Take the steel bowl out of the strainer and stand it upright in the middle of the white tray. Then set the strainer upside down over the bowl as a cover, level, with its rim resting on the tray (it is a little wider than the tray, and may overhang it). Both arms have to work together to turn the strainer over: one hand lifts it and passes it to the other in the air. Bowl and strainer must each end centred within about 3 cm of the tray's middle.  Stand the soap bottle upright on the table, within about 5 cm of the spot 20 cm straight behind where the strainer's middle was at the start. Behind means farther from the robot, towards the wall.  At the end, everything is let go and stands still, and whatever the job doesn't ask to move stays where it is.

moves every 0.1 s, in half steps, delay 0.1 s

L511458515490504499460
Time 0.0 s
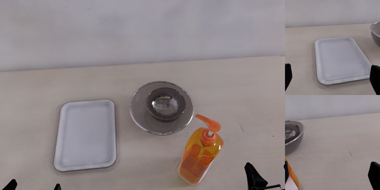C553 R575638303488530595599513509103 L435638289508528596600501492102

L523418530480510496460
L535386555474512496460
L546382572474514494465
L547410577476512494477
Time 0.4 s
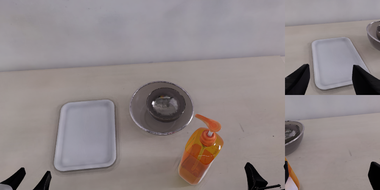C553 R575638303488530595599513509103 L438624296513540591599500486043

L548436573478510494491
L544450570480508496500
L530466549486506499500
L531472551488506499500
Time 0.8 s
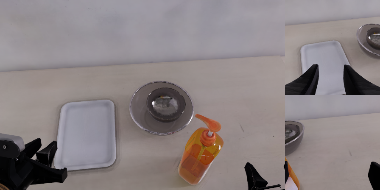C553 R575638303488530595599513509103 L445615308518550585598496482034

L539476558486506499500
L548474571484508499500
L535478553488506497500
L537486554488504499500
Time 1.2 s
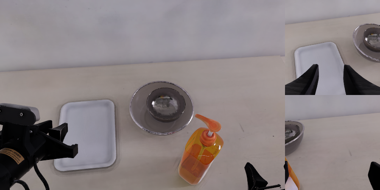C553 R575638303488530595599513509103 L450613318520557580598495480034

L545496558486506499500
L554492569486506499500
L539494552490504499500
L542500550490504499500
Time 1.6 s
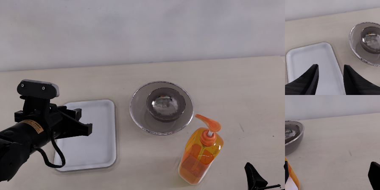C553 R575638303488530595599513509103 L457613327522563574597493477034

L547506555490504499500
L556510567488506499500
L542506550492504499500
L544510546490504499500
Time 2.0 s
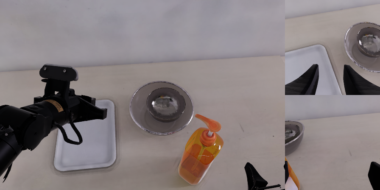C553 R575638303488530595599513509103 L463616336523568570597493476034

L550516549490506501500
L561524558488506501500
L546518542490504499500
L546522540490504499500
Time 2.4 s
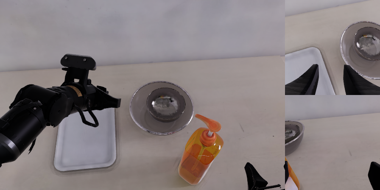C553 R575638303488530595599513509103 L470620345524573564596493473034

L550526543490504499500
L562534550490504499500
L549526535492504497500
L547530532490502497500
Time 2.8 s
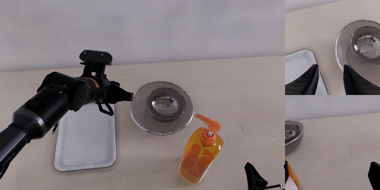C553 R575638303488530595599513509103 L477627352524577560596492471034

L551534535490504499500
L561542540488504499500
L550532527492504499500
L548536523492502499500
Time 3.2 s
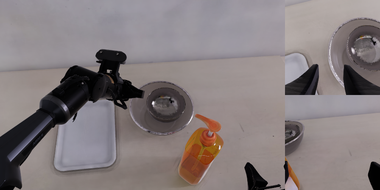C553 R575638303488530595599513509103 L484634357524580555595492470034

L552542525490502499500
L556548529490504499500
L544538520492504499500
L539532516494502499500
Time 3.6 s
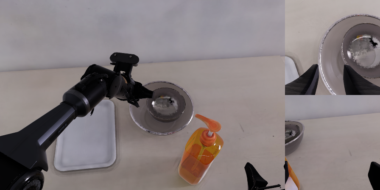C553 R575638303488530595599513509103 L490643362524583550595492469034

L537526511494502497500
L537522511
L531520507496502498500
L528516505
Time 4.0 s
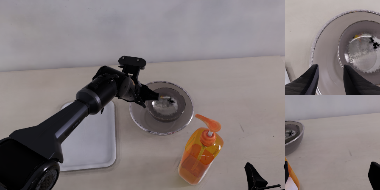C553 R575638303488530595599513509103 L494648364524585548594492468034

L526510504496500498500
L524506504
L524504504
L522506504498500498500
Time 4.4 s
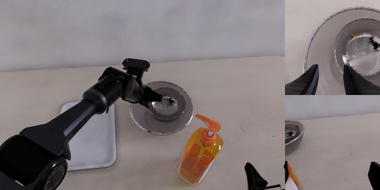C553 R575638303488530595599513509103 L496651365523585546594492468034

L522506504
L518502504
L514496501
L510492499
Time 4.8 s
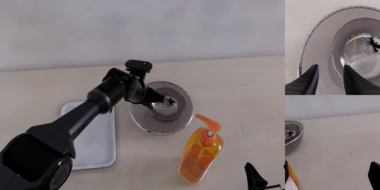C553 R575638303488530595599513509103 L497653365523586546594491468034

L510490499
L510490499
L508492499
L506496501
hold
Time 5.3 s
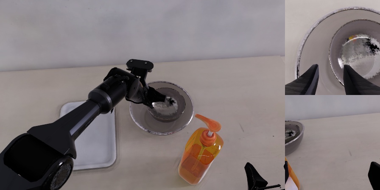C553 R575638303488530595599513509103 L499652365524586546594491468034

hold
hold
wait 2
L509524515498500500494
L515548532498500500494
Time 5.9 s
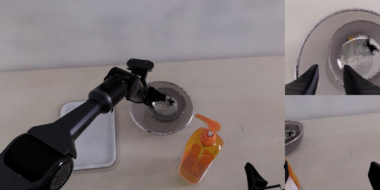C553 R575638303488530595599513509103 L499652366524585546594491468031

L519562538
L519566538
L517558538
L516550540
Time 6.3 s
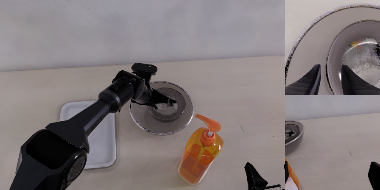C553 R575638303488530595599513509103 L502664371523587544594491468028

L511528529
L504510518
L501496512504500498471
L499490510504500498471
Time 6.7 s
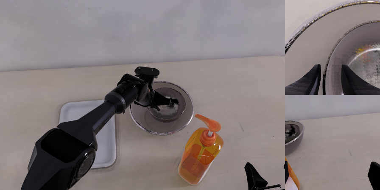C553 R575638303488530595599513509103 L504669373523587544594491468015

L499492510504500498485
L499492508504500498491
L499492508504500498491
L501492506504500498491
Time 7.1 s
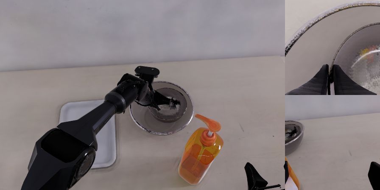C553 R575638303488530595599513509103 L504669374523587544594491468009

L502454504
L500416502
L498384502
L496366500
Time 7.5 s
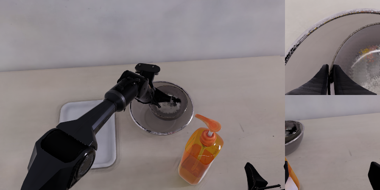C553 R575638303488530595599513509103 L504662374523586544594491468009

L477370492
L455382484
L459424484
L475456490
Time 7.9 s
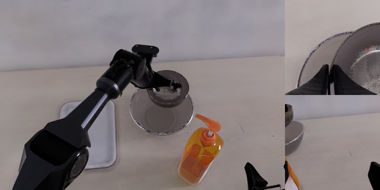C553 R575638303488530595599513509103 L500643374524586546594491468009

L493480493
L501492492
L503490492
L503490492
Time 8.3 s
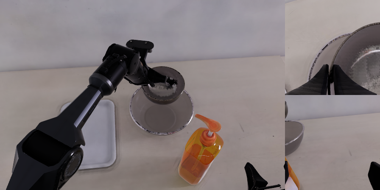C553 R575638303488530595599513509103 L498642374523586546594492468009

L503490494
L502490496
L502492498
L502494498
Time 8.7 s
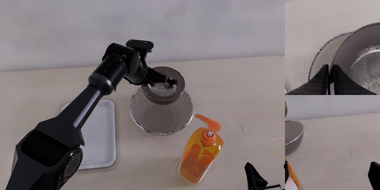C553 R575638303488530595599513509103 L498641374523586545594491468009

hold
hold
hold
hold
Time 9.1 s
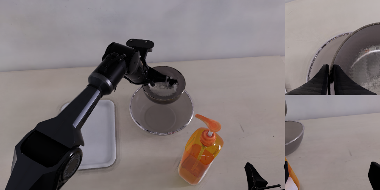C553 R575638303488530595599513509103 L498641373524586545594491468009

hold
L473502489498494500491
L444502479498490500491
L422502473500484500491
L437500486502486498491
L433500488502484498491
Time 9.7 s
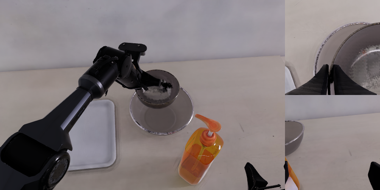C553 R575638303488530595599513509103 L492640369522587545595491471009

L425502483502484500491
L414504476500480502491
L435504486502486502491
L433504486502484502491
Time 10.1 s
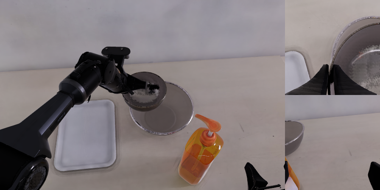C553 R575638303488530595599513509103 L480640364518587546598490480009

L425504481502484502491
L414504474502482502491
L433504484502486502491
L429504485502486502491
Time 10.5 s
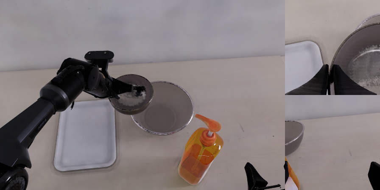C553 R575638303488530595599513509103 L469639359515587548599490488009

L423504481502484502491
L414506474500482504491
L433506482500486502491
L431506482500486502491
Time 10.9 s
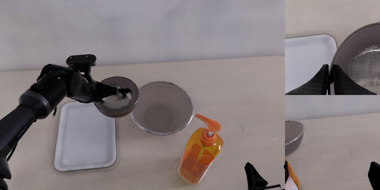C553 R575638303488530595599513509103 L459639355511587548599490496009

L426508479502486502491
L414508472500484504491
L435508482500488504491
L436514480500488504491
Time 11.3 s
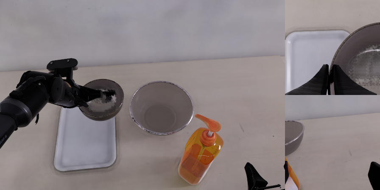C553 R575638303488530595599513509103 L448638351506587549599490504009

L430522477500488502491
L434524478500488502491
L436540480500488502491
L444554481500488502491
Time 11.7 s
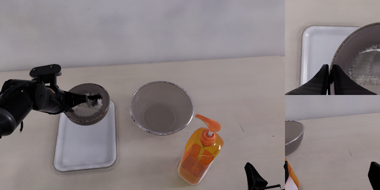C553 R575638303488530595599513509103 L438641347502587549599492510009

L459576486500492502491
L475586492
L484580499
L490576501
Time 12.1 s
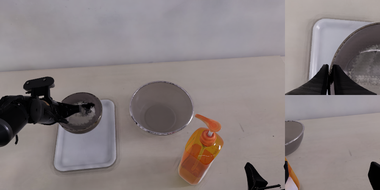C553 R575638303488530595599513509103 L434651345501587550599492513009

L492566501
L494558499
L494552499
L494546497
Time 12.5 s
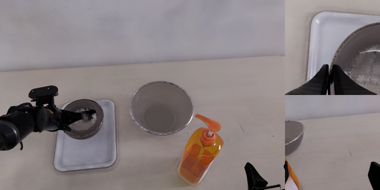C553 R575638303488530595599513509103 L434659345501586550599492512009

L494540497
L494536495
L494534495
L494536495
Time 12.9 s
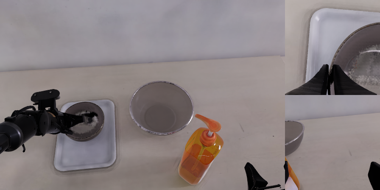C553 R575638303488530595599513509103 L434662345501586551599492513009

L494536495
L494534495
L495528493496498500523
L495522493496498500523
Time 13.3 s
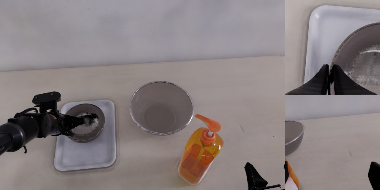C553 R575638303488530595599513509103 L434665346501586551599492513014

L495520493496498500518
L493522491
L493522489
L493522489
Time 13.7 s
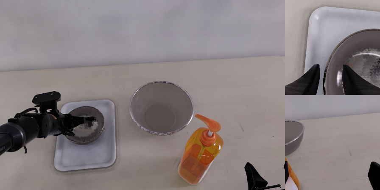C553 R575638303488530595599513509103 L434664346501586552599491513031

L495520489
L497516492
L498510496
L498504498
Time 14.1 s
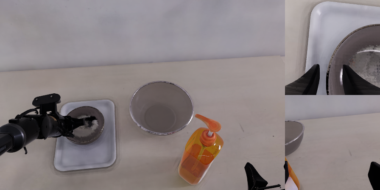C553 R575638303488530595599513509103 L433667345501587550599491514031

hold
hold
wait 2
R486492501502492498477 L499474484
R474486500504484496477 L499448468
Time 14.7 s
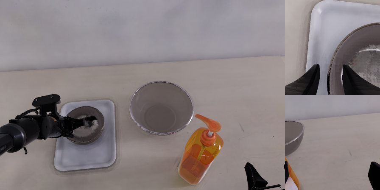C553 R575638303488530595599513509092 L433667344500587550599491514031

R472484501504482496488 L499444466
R464476501506478497500 L513440471500504500500
R460468500508476497500 L528442477500506498500
R458466498509474495500 L553456495500510496500
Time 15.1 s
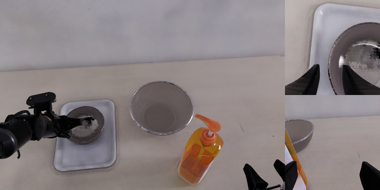C553 R569636303477528593597512521081 L434657340501586550599491514031

R460466498509476495500 L573468515501514494500
R466472499509480495500 L572476525501514494500
R468472499509482495500 L575484531501512492500
R468472497509480495500 L581490534501512490500
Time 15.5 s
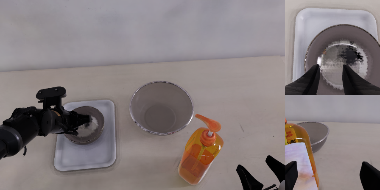C553 R563632302466526591594509533081 L444654343507586551599489506031

R466470495508480497500 L583492536501512490500
R466470495508480497500 L587492538501514490500
R467470493508480497500 L587492538501514492500
R467472493510482497500 L585492536501514492500
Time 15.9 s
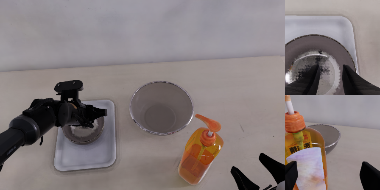C553 R558629301456523587590507543081 L457654349514585550599484499031

R467470493510480497500 L587490536501516492500
R467470493510482497500 L587490536501516490500
R469470491508482499500 L583490534501516492500
R476476494506488499500 L560492522499510494500
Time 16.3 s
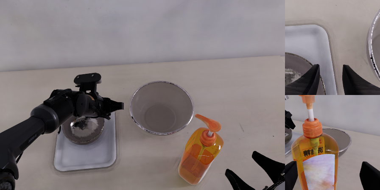C553 R553626300448520583585503553081 L469654356522584550598480491031

R480480494506490501500 L551492517499510494500
R482482494506490501500 L547492514501508494500
R482482494506490501500 L547492516500508496500
R484482497506492499500 L543490514500508496500
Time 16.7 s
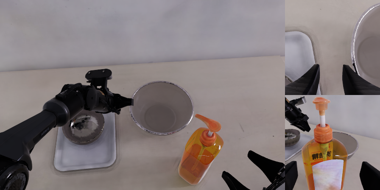C553 R550624298443519580582502558081 L476654359525584549597478487031

R488484499504494498500 L535490511500506496500
R490484499504496498500 L530490507500506496500
R490484499504496500500 L528492507500506496500
R490486499504496500500 L528492507500506498500
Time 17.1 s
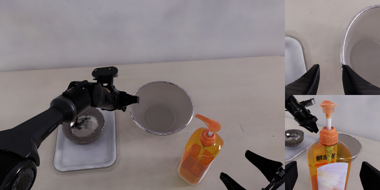C553 R549623298441518578580501560081 L480654361528583548596477485031

R490486497504496500500 L530492507500506498500
R492486499 L528490505
R494486499 L520490502
R496488500 L514490499
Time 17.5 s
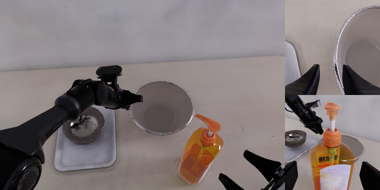C553 R548623297439518578579501562081 L482654362529583548596476483031

R496490502 L510492499
R496492502 L510492499
R498492502 L510492499
R498492500 L510492499
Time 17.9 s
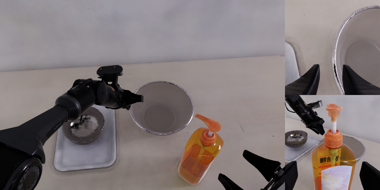C553 R548622297439517577578500562081 L482654362529583548596476483031

R500494500 L508492501
L506496501
hold
hold
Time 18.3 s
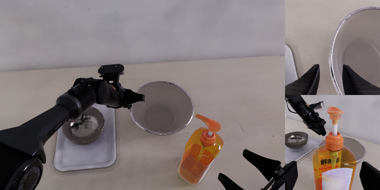C553 R547621297438517577578500563081 L484653362530583548595476482031

hold
hold
hold
R486502523500502500481 L507516513
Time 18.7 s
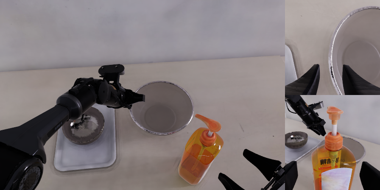C553 R547621297439517577578500562081 L484653362530583548595476482031

R473504548500502500481 L514534527
R464504563502504500491 L517546536
R460506565 L519548538
R462508559 L517540536
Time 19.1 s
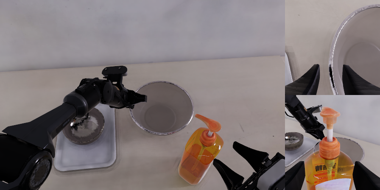C553 R543623307442518579580499559063 L486660366529584546596476483031

R461506551502500504500 L517536534
R462502545 L517532532
R464502545 L517532530
R475498528502498502460 L512520521504498498468
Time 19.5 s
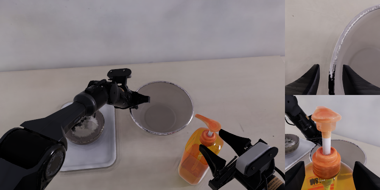C553 R537624315442518579581500559063 L488667370529584546596476483031

R487496513502498502460 L507506515504498498468
R494498501500498500460 L501496510504498498482
R496498498500498500466 L499494508504498498492
R498496498502498502466 L499496506502498498492
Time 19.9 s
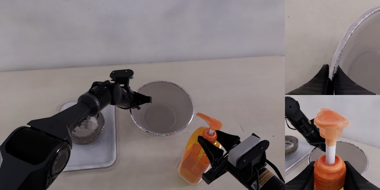C553 R536625317442518579580499560035 L489668371529584546596476483008

R498496498502498502466 L499496506502500498492
R498496498 L497496506
L497498506
R500484500 L498468504
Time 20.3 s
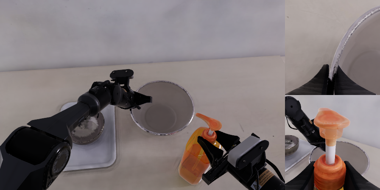C553 R536625317441518579580499560035 L490668371530583547595475483008

R500472500 L498438502
R500478500 L498442502
R500470500 L490430499
R500462500 L482428496
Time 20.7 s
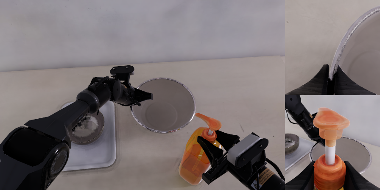C553 R535625317441521578580499560035 L490663372530583547595475482008

R500458502 L479432492
R498458502506500505490 L482448494
R498454502507500507490 L484454497
R498450502509500507490 L484460495
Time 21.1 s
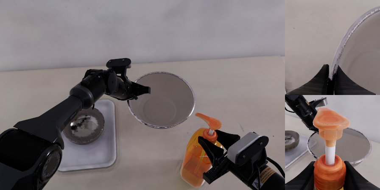C553 R536624316442525577580500560035 L488656371531583547595475482008

R496448504511500507490 L482460494
R496446504513500509490 L482460494
R496444504513500509490 L484462497
R496442504515500509490 L486464497
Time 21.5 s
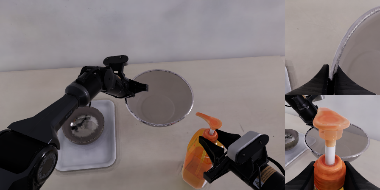C553 R536624317443527577581501559035 L486652371530583546595475483008

R494440503515498509490 L486464495
R494438503515498509490 L488464495
R494438501517498510490 L490468495
R494438503517498510490 L492474497
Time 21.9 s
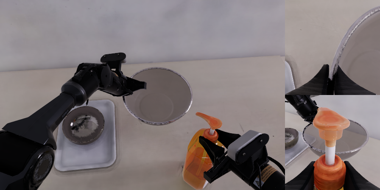C553 R536624316443529577580500559035 L485650370530583546595475483008

R494438503517498512490 L494480497
R494438503517498512490 L494482497
R494438503517500512490 L494482497
R493444505517500512490 L496482498
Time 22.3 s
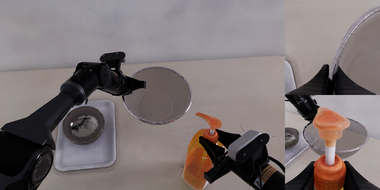C553 R536623316443527577580501560035 L484649370530583546595475483008

R496454504515500507490 L496484498
R496470502509498507490 L498490500
R496484500506498503490 L498496500
R496496500
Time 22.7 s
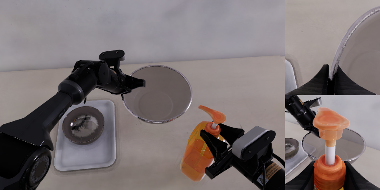C553 R536617317441520578580500560035 L484647370530583547595475483008

hold
hold
hold
hold
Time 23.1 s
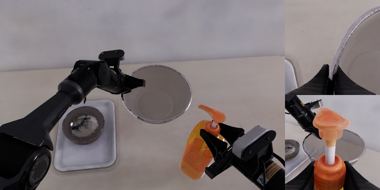C553 R536617317441520579580499560035 L484647370530583547595475483008

hold
L488490495497488488492
L477480490494478475492
L467472485491470465492
L465470487490466459492
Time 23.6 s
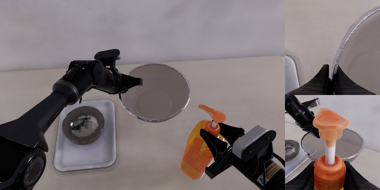C553 R535617317441520579580499560035 L480644368533582548594468490008

R493500530498502500490 L471474489491468463492
R485498559498506500490 L477478492493472467492
R479494580498508500490 L479482492493474469492
R484488565502506500490 L486490495494480477492
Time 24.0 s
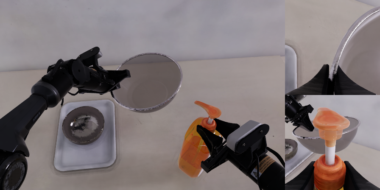C553 R533618324443523579581500559035 L475640367539577550588452506008

R486484567504506502490 L486490495496480478492
R485486573502506502490 L482488494496478478492
R482490585500508500490 L478484494494476473492
R488490565500506500490 L482486496496480480492
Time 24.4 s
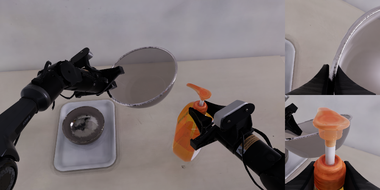C553 R530617336446522581583500556035 L472637365542574553581443515008

R488488565500506500490 L482486496496480478492
R487488571500508502490 L480488494496478478492
R484490585500508500490 L476486494494476473492
R490490565500508500490 L480490496496480480492
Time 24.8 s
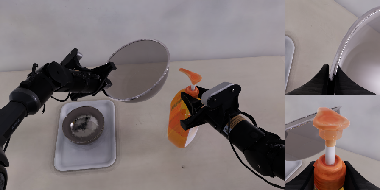C553 R526617347448523582584500554035 L469635364544570556573436524008

R492488566502508500490 L480488496496480480492
R491488572502508500490 L478488496496478478492
R488488585500508500490 L474486494496474476492
R494488566500508500490 L478490496496478480492
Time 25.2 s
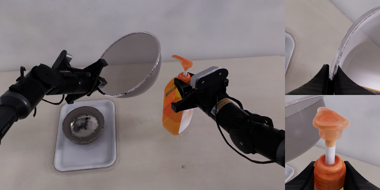C553 R523617357450523584586500551035 L466632363545567559565430530008

R496488566500508500490 L476490496496478480492
R494490570498508500490 L474490494496478478492
R490490581498508500490 L470488493496476474492
R496488564498506500490 L478492496498480480492
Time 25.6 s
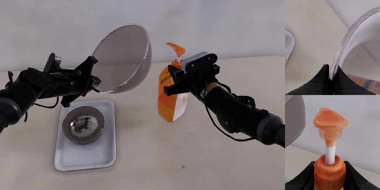C553 R519617371453524585588500548035 L461629361545563564552424539008

R498486564500506500490 L476490496498480480492
R496484570500506500490 L474492494498478480492
R492484582500508500490 L471490489496476476492
R496482562500506500490 L474494494496480482492
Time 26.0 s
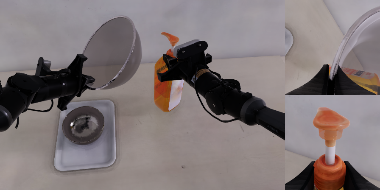C553 R517618383455524586589500546035 L458627360544559568539420544008

R498482562 L474492494496480480492
R498480568500506500490 L471494491496478480492
R497478580502506502490 L467492489496474476492
R500476560502506502490 L474496494498478480492
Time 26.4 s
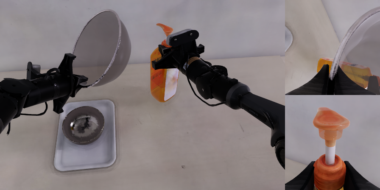C553 R514619395457525587590500544035 L453625359541556572527417549008

R498478560 L486500497497486488492
R494482564 L494504499499494494492
R495480558 L498506500
R497484552 L498508500
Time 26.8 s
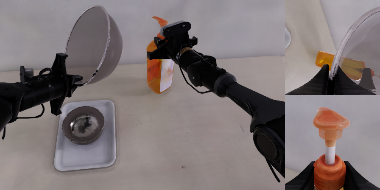C553 R511622406458525587590500543035 L451624358540554574521416550008

R498486544 L500508498
R498486538 L500506498
R504478522 L500504500
R509484513
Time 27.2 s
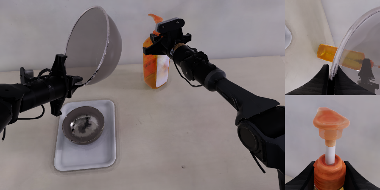C553 R508624412458524587590500544035 L451625358540554574520416550008

R511492507
R513498507
R514498505
R514502503
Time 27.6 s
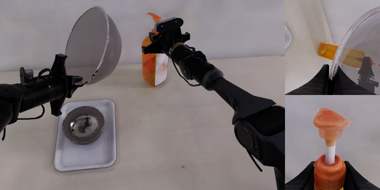C553 R507624413457523588590500544035 L451625358540554574520416550008

R514508501
R516514501496504498490
R516518501496504498490
R514520499494504497490
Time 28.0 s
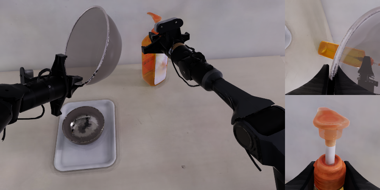C553 R508625414458521588590500543035 L451625358540554574520416550008

R514520497492504497540
R512518497492502497540
R511520495492502495538
R513544495485502493518
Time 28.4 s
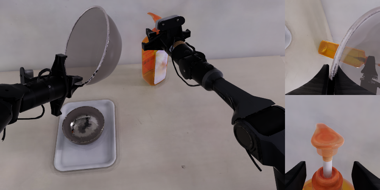C553 R508617414458512590590500543074 L451625358540554574520416550008

R513568495477502490500
R511572495477502490500
R510562497479500490500
R508542499487500493500
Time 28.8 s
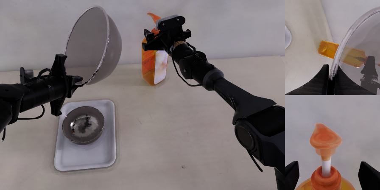C553 R509623413459519589591500542077 L451625358540554574520416550008

R506524501492500497500
R502512500
R500508500
R498506500
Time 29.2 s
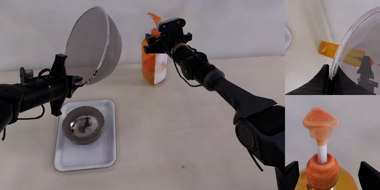C553 R509625413459522588591500542077 L451625358540554574520416550008

R498504500
hold
hold
hold
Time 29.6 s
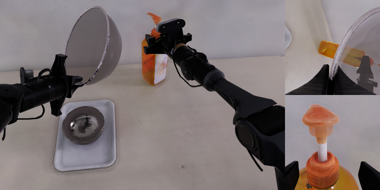C553 R509625413459523588591500542077 L451625358540554574520416550008

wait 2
R511494473
R523488446
R531478427
R523466444506500503500
R515458441508500505500
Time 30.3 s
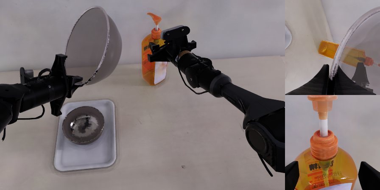C553 R514627404459526588591500542077 L451625358540554574520416550008

R512456431507500507500
R512458417505498509500
R506462438505498509500
R498462438507498511500
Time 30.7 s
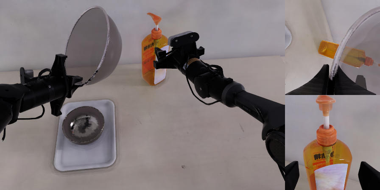C553 R517623393459525588591502542077 L451625358540554574520416550008

R494464429505498513500
R494464415505498514500
R492466435505498513500
R490464435505498513500
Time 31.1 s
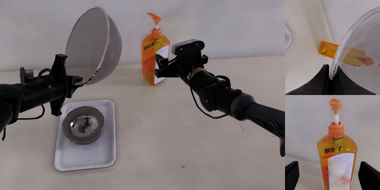C553 R516621382457523587590507543077 L451625358540554574520416550008

R487464428505498514500
R487464418503498516500
R476462417504498520500
R467460421504498524500
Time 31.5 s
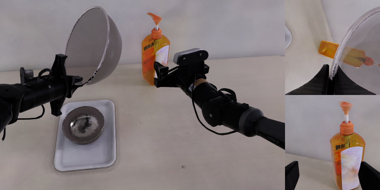C553 R514617370454520586589514544077 L451625358540554574520416550008

R468462433504498522500
R462462438502496526500
R451460439501496528500
R456464450502498526500
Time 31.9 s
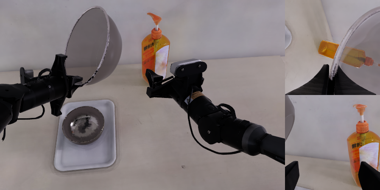C553 R507614359450515585585525546077 L451625358540554574520416550008

R448464453501496530500
R442464454501496532500
R445464461501496530500
R442468456499498532500
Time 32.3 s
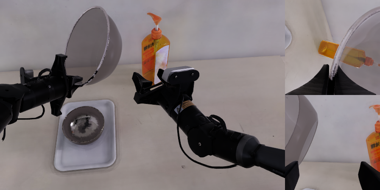C553 R498609351446507584579538548077 L451625358540554574520416550008

R440472458497498534500
R445476461497498532500
R462480472498498524500
R470482477498500520500
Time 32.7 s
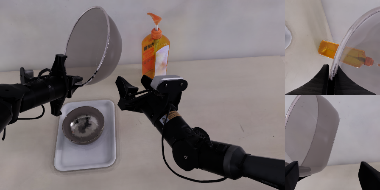C553 R489607344443501582571551549077 L451625358540554574520416550008

R474484478496500518500
R474486478497500516500
R476488478497500514500
R481488484499500512500
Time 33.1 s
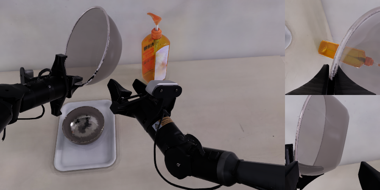C553 R485606341443499582567557548077 L451625358540554574520416550008

R485488487499502512500
R485490489499502512500
R485490487499500510500
R485490487499500510500
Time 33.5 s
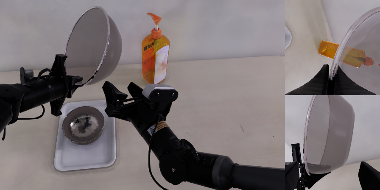C553 R483605339443497582564561547077 L451625358540554574520416550008

R489490491501500508500
R492490495501502506500
R496492498
R496492500
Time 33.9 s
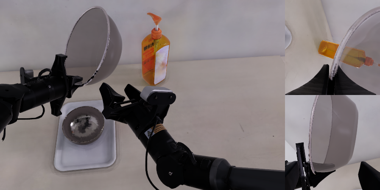C553 R482605338443496582563563547077 L451625358540554574520416550008

R498492500
R498492500
R498494500
R498496500
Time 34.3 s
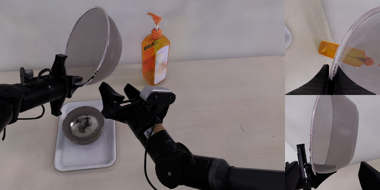C553 R482604338443495582562563546077 L451625358540554574520416550008

hold
hold
hold
hold
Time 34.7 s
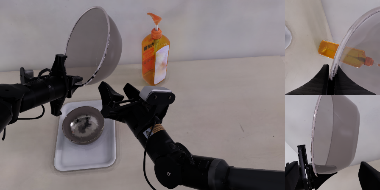C553 R482604338444495582562563547077 L451625358540554574520416550008

R484488505494508499460
R467478511486514499460
R455472514480520496466
R451478514476520494486
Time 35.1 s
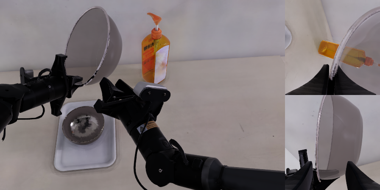C553 R477600339450498587565565539034 L451625358540554574520416550008

R458490516480514494500
R468500517486508495500
R476506516492504495500
R483506510
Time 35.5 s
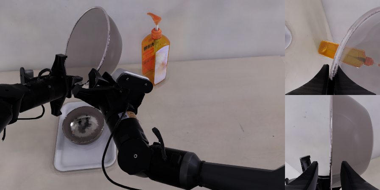C553 R471598342457505590569567529031 L451625358540554574520416550008

R487506511
R491504513
R491502515
R490502519
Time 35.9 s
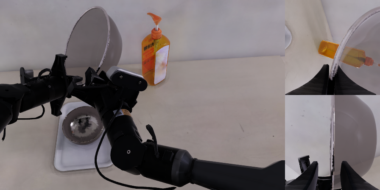C553 R470598343458506590570566528031 L451625358540554574520416550008

R492504519
R495504514
R497504510
R499504508498498500469 L504500498
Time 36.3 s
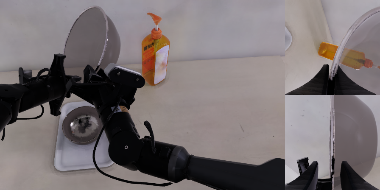C553 R469598345458506590569566528031 L450625359539554575519416551008

R499502508498498500469 L504500498
R499502506498498500484 L506500499
R498498504 L508500497
R498498504 L506500497
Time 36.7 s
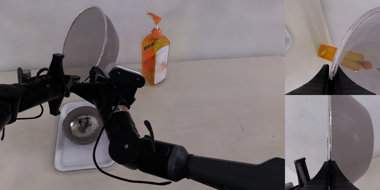C553 R469599345458507590570566528004 L449625359538554575518416551008

L506500497
L508500497
L508500497
L508500497
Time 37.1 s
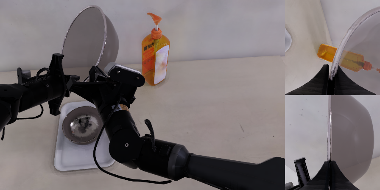C553 R469599346457507590570566528004 L449625359538554576517416551008

L508500497
L508500497
L506500497
L506500497
L506500497
L506500497
L506500497
L506500497
L506500497
L506500497
L506500497500504500536
L506500497500502500536
L500500498498498498528
R501494494 L475500508497486494508
R501494494 L469502511496484496500
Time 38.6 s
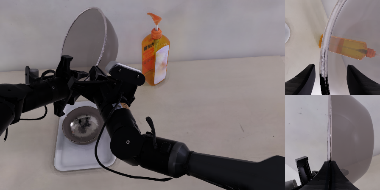C553 R469600347456509590569567527004 L455624357544554572523416548043

R501496494 L471502511498486496500
R500496496 L479502508498490498500
R500496496 L475488484500494500500
R498498496 L472472457
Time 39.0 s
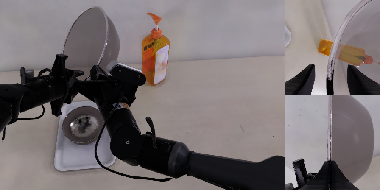C553 R469600347458508590569567527004 L451624358540554574519416550043

L468460437
L481472450
L485478444498506504540
L482482434497506510540
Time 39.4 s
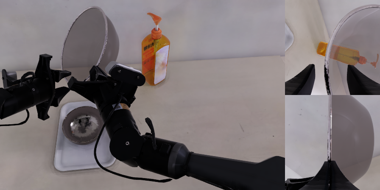C553 R469599346457508590569567527004 L445617350538553576519415549057

L485486440497506510540
R503494508513498489497 L484492438500508518525
R506490519524498478497 L486502434502510526513
R508488523533496469497 L485508428505510535500
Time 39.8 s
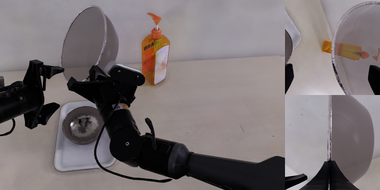C553 R468598346456505590571562532004 L442614340535555576527417548101

R513490529535498465497 L487514428506512541500
R511496529536500463497 L486518432506512545500
R510500527536498463497 L482520436508512547500
R508502523536498461497 L479520442510512549500
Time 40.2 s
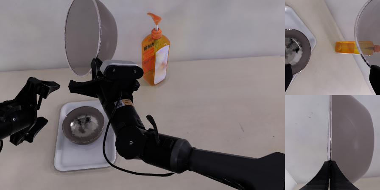C553 R469596350453495588580540544004 L439616329526559576547423543101

R506506523534498461497 L481520444512514549500
R504506520534498461497 L481520446512514549500
R504508518534498463497 L481520446512512547500
R503510516534498463497 L481518448510512547500
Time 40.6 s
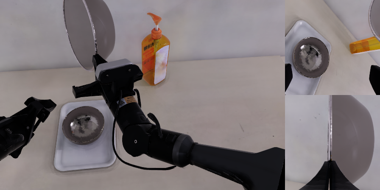C553 R469595352448489585584513553004 L435618319516560579568436535101

R503512516534496463497 L481518450510512547500
R503514514534496463497 L478518454510514549500
R503516512534496463497 L478518456512514549500
R501520510534496463497 L480518458512514549500
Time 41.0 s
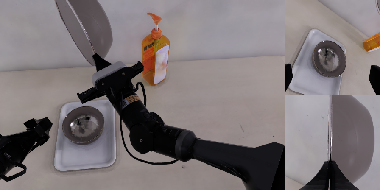C553 R469597353442485580581485557004 L432620311506558581584453527101

R501522508532494463497 L482518458512514547500
R501526506532494463497 L482518460512514547500
R502528504531494465497 L481518462512514549500
R500532504531492465497 L488512477507508535500
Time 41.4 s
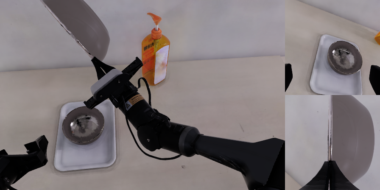C553 R468600353434484573572458556004 L429622304498552585595474518101

R500534502529492465497 L493504491504506520500
R502536500529490465497 L498502500501502506500
R502538500529490465497
R504542498529490465497
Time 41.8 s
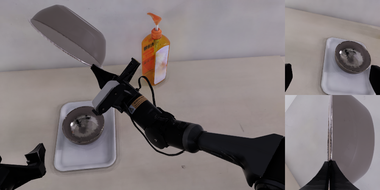C553 R467605352426487566558438552004 L428622303496550586597483515101

R504546496529490465497
R507548495527488466497
R507550493527486466497
R509554491525484466497
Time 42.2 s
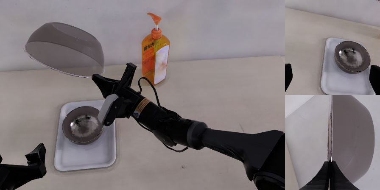C553 R466613349418494557535417543004 L428623303496550586597483514101

R511556491525484466497
R515560489523484468497
R515564485523484468497
R520566484523482468497
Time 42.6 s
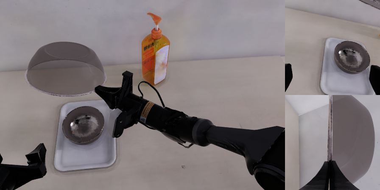C553 R467621346412503547514407533004 L428623303496550586597483514101

R522568484521480468497
R524566484519480470497
R524560484515482473497
R521550486512486479497
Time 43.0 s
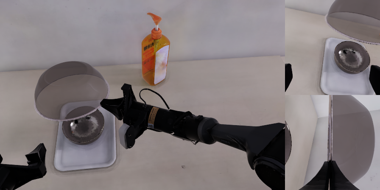C553 R471633342408517535489402518004 L428623303496550586597483514101

R519540490507490485497
R519534494505492490497
R516528497503494494497
R514522499500496496497
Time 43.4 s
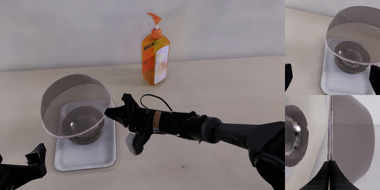C553 R473638339407523529479403510004 L428623303496550586597483514101

R514520501498498496497
R514518501498500496497
R514520501498500496497
R512518503496500496497
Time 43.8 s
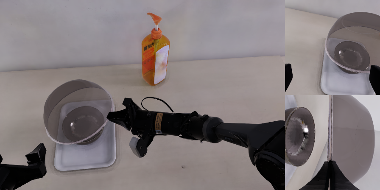C553 R474641337407526527475403506004 L428623303496550586597483514101

R512514505
R509508509494504501497
R509506511494506503497
R507506511492506503497
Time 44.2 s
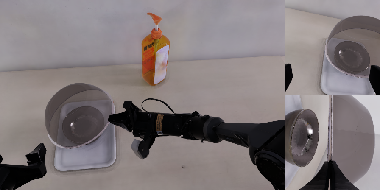C553 R474642337407527525473404504004 L428623303496550586597483514101

R507506511492506503497
R505504509492506503497
R503500506494504503497
R502498504
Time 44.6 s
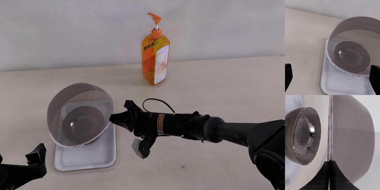C553 R475643338408528526473404507004 L428623303496550586597483514101

hold
hold
hold
hold
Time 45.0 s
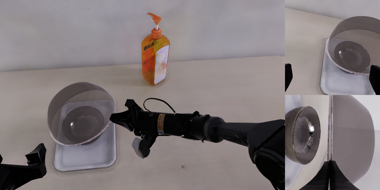C553 R475643338408527527474404508004 L428623303496550586597483514101

R494528499500498500497
R490554499500494500497
R490552499
R494550499
R496540502
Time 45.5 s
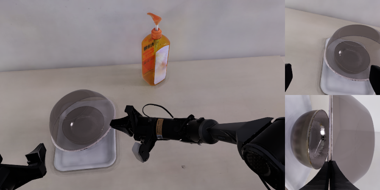C553 R475652338407529524473404510004 L428623303496550586597483514101

R496534502506498503497
R496532500
R496526500
R498520500
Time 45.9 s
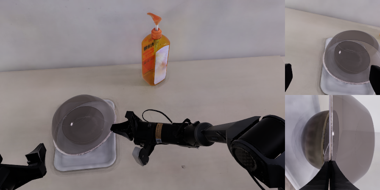C553 R475658338407528524474404510004 L428623303496550586597483514101

R498516500
R496512498
R498506498
R498500500
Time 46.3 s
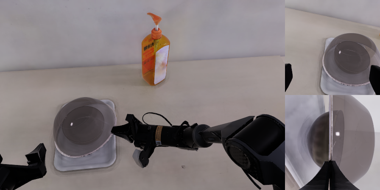C553 R475661338407528524474404509004 L428623303496550586597483514101

R496496500504498500514
R496498498504498500506
R496498500504498500512
R498502500504500498506
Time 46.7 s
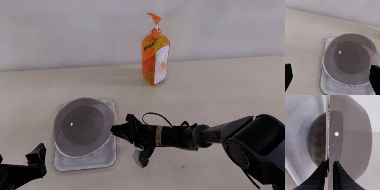C553 R474660338406526524475403509013 L428623303496550586597483514101

R498504500502500496519
R498506500500500496515
R496506498500500498524
R496506498500500498517
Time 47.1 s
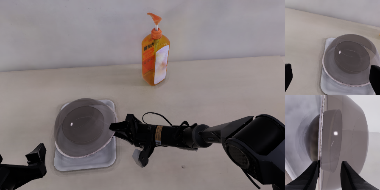C553 R474660338407526525475403507039 L428623303496550586597483514101

R494506499500500498527
R494506499500500498519
R494506501500500498527
R494504501500500500519
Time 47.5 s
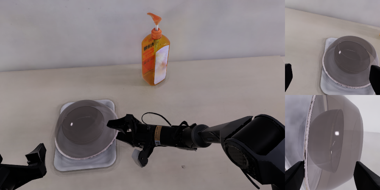C553 R474661338407527525474404507074 L428623303496550586597483514101

R492504501500500500527
R492504501498500500519
R494502499498500500510
hold
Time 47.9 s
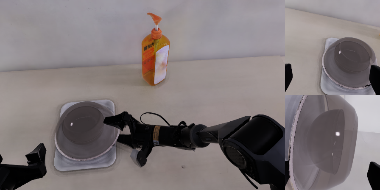C553 R473661339407527525474404507101 L428623303496550586597483514101

hold
hold
R514498495
R531496491
R546492484
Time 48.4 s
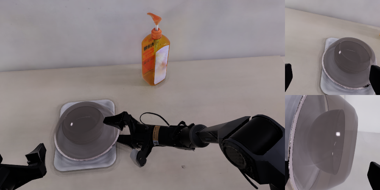C553 R474662338407528524473404508101 L428623303496550586597483514101

R556482481502502502500
R571456474504510502500
R584440464504518500500
R592426460504526502500
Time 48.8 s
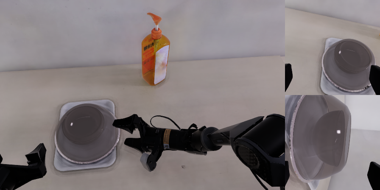C553 R484657333408528528474404510101 L428623303496550586597483514101

R596422463504528502500
R568448478502520500500
R539476492502512500500
R518498500500506498500
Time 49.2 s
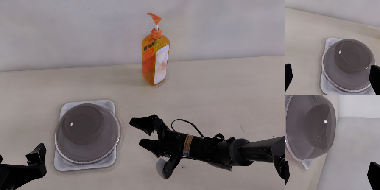C553 R494646329411525539477403511101 L428623303496550586597483514101

R512504501
R510502501
R510502499
R508502501
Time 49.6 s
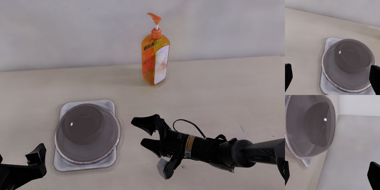C553 R495647329412526540477403511101 L428623303496550586597483514101

R506502501
hold
hold
hold
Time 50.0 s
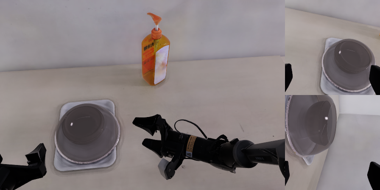C553 R495647329412526540476404511101 L428623303496550586597483514101

hold
hold
hold
hold
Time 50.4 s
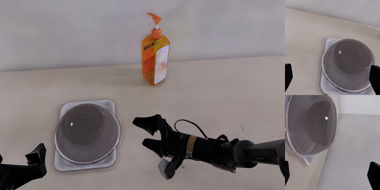C553 R495647329412526540476404511101 L428623303496550586597483514101

hold
hold
hold
hold
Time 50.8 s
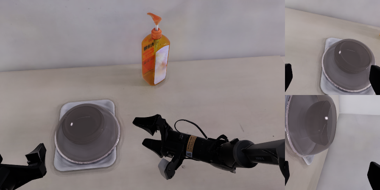C553 R495647329412526540476404511101 L428623303496550586597483514101

hold
hold
hold
hold
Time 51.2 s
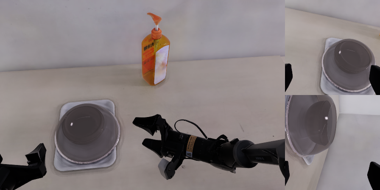C553 R495647329412526540476404511101 L428623303496550586597483514101

done
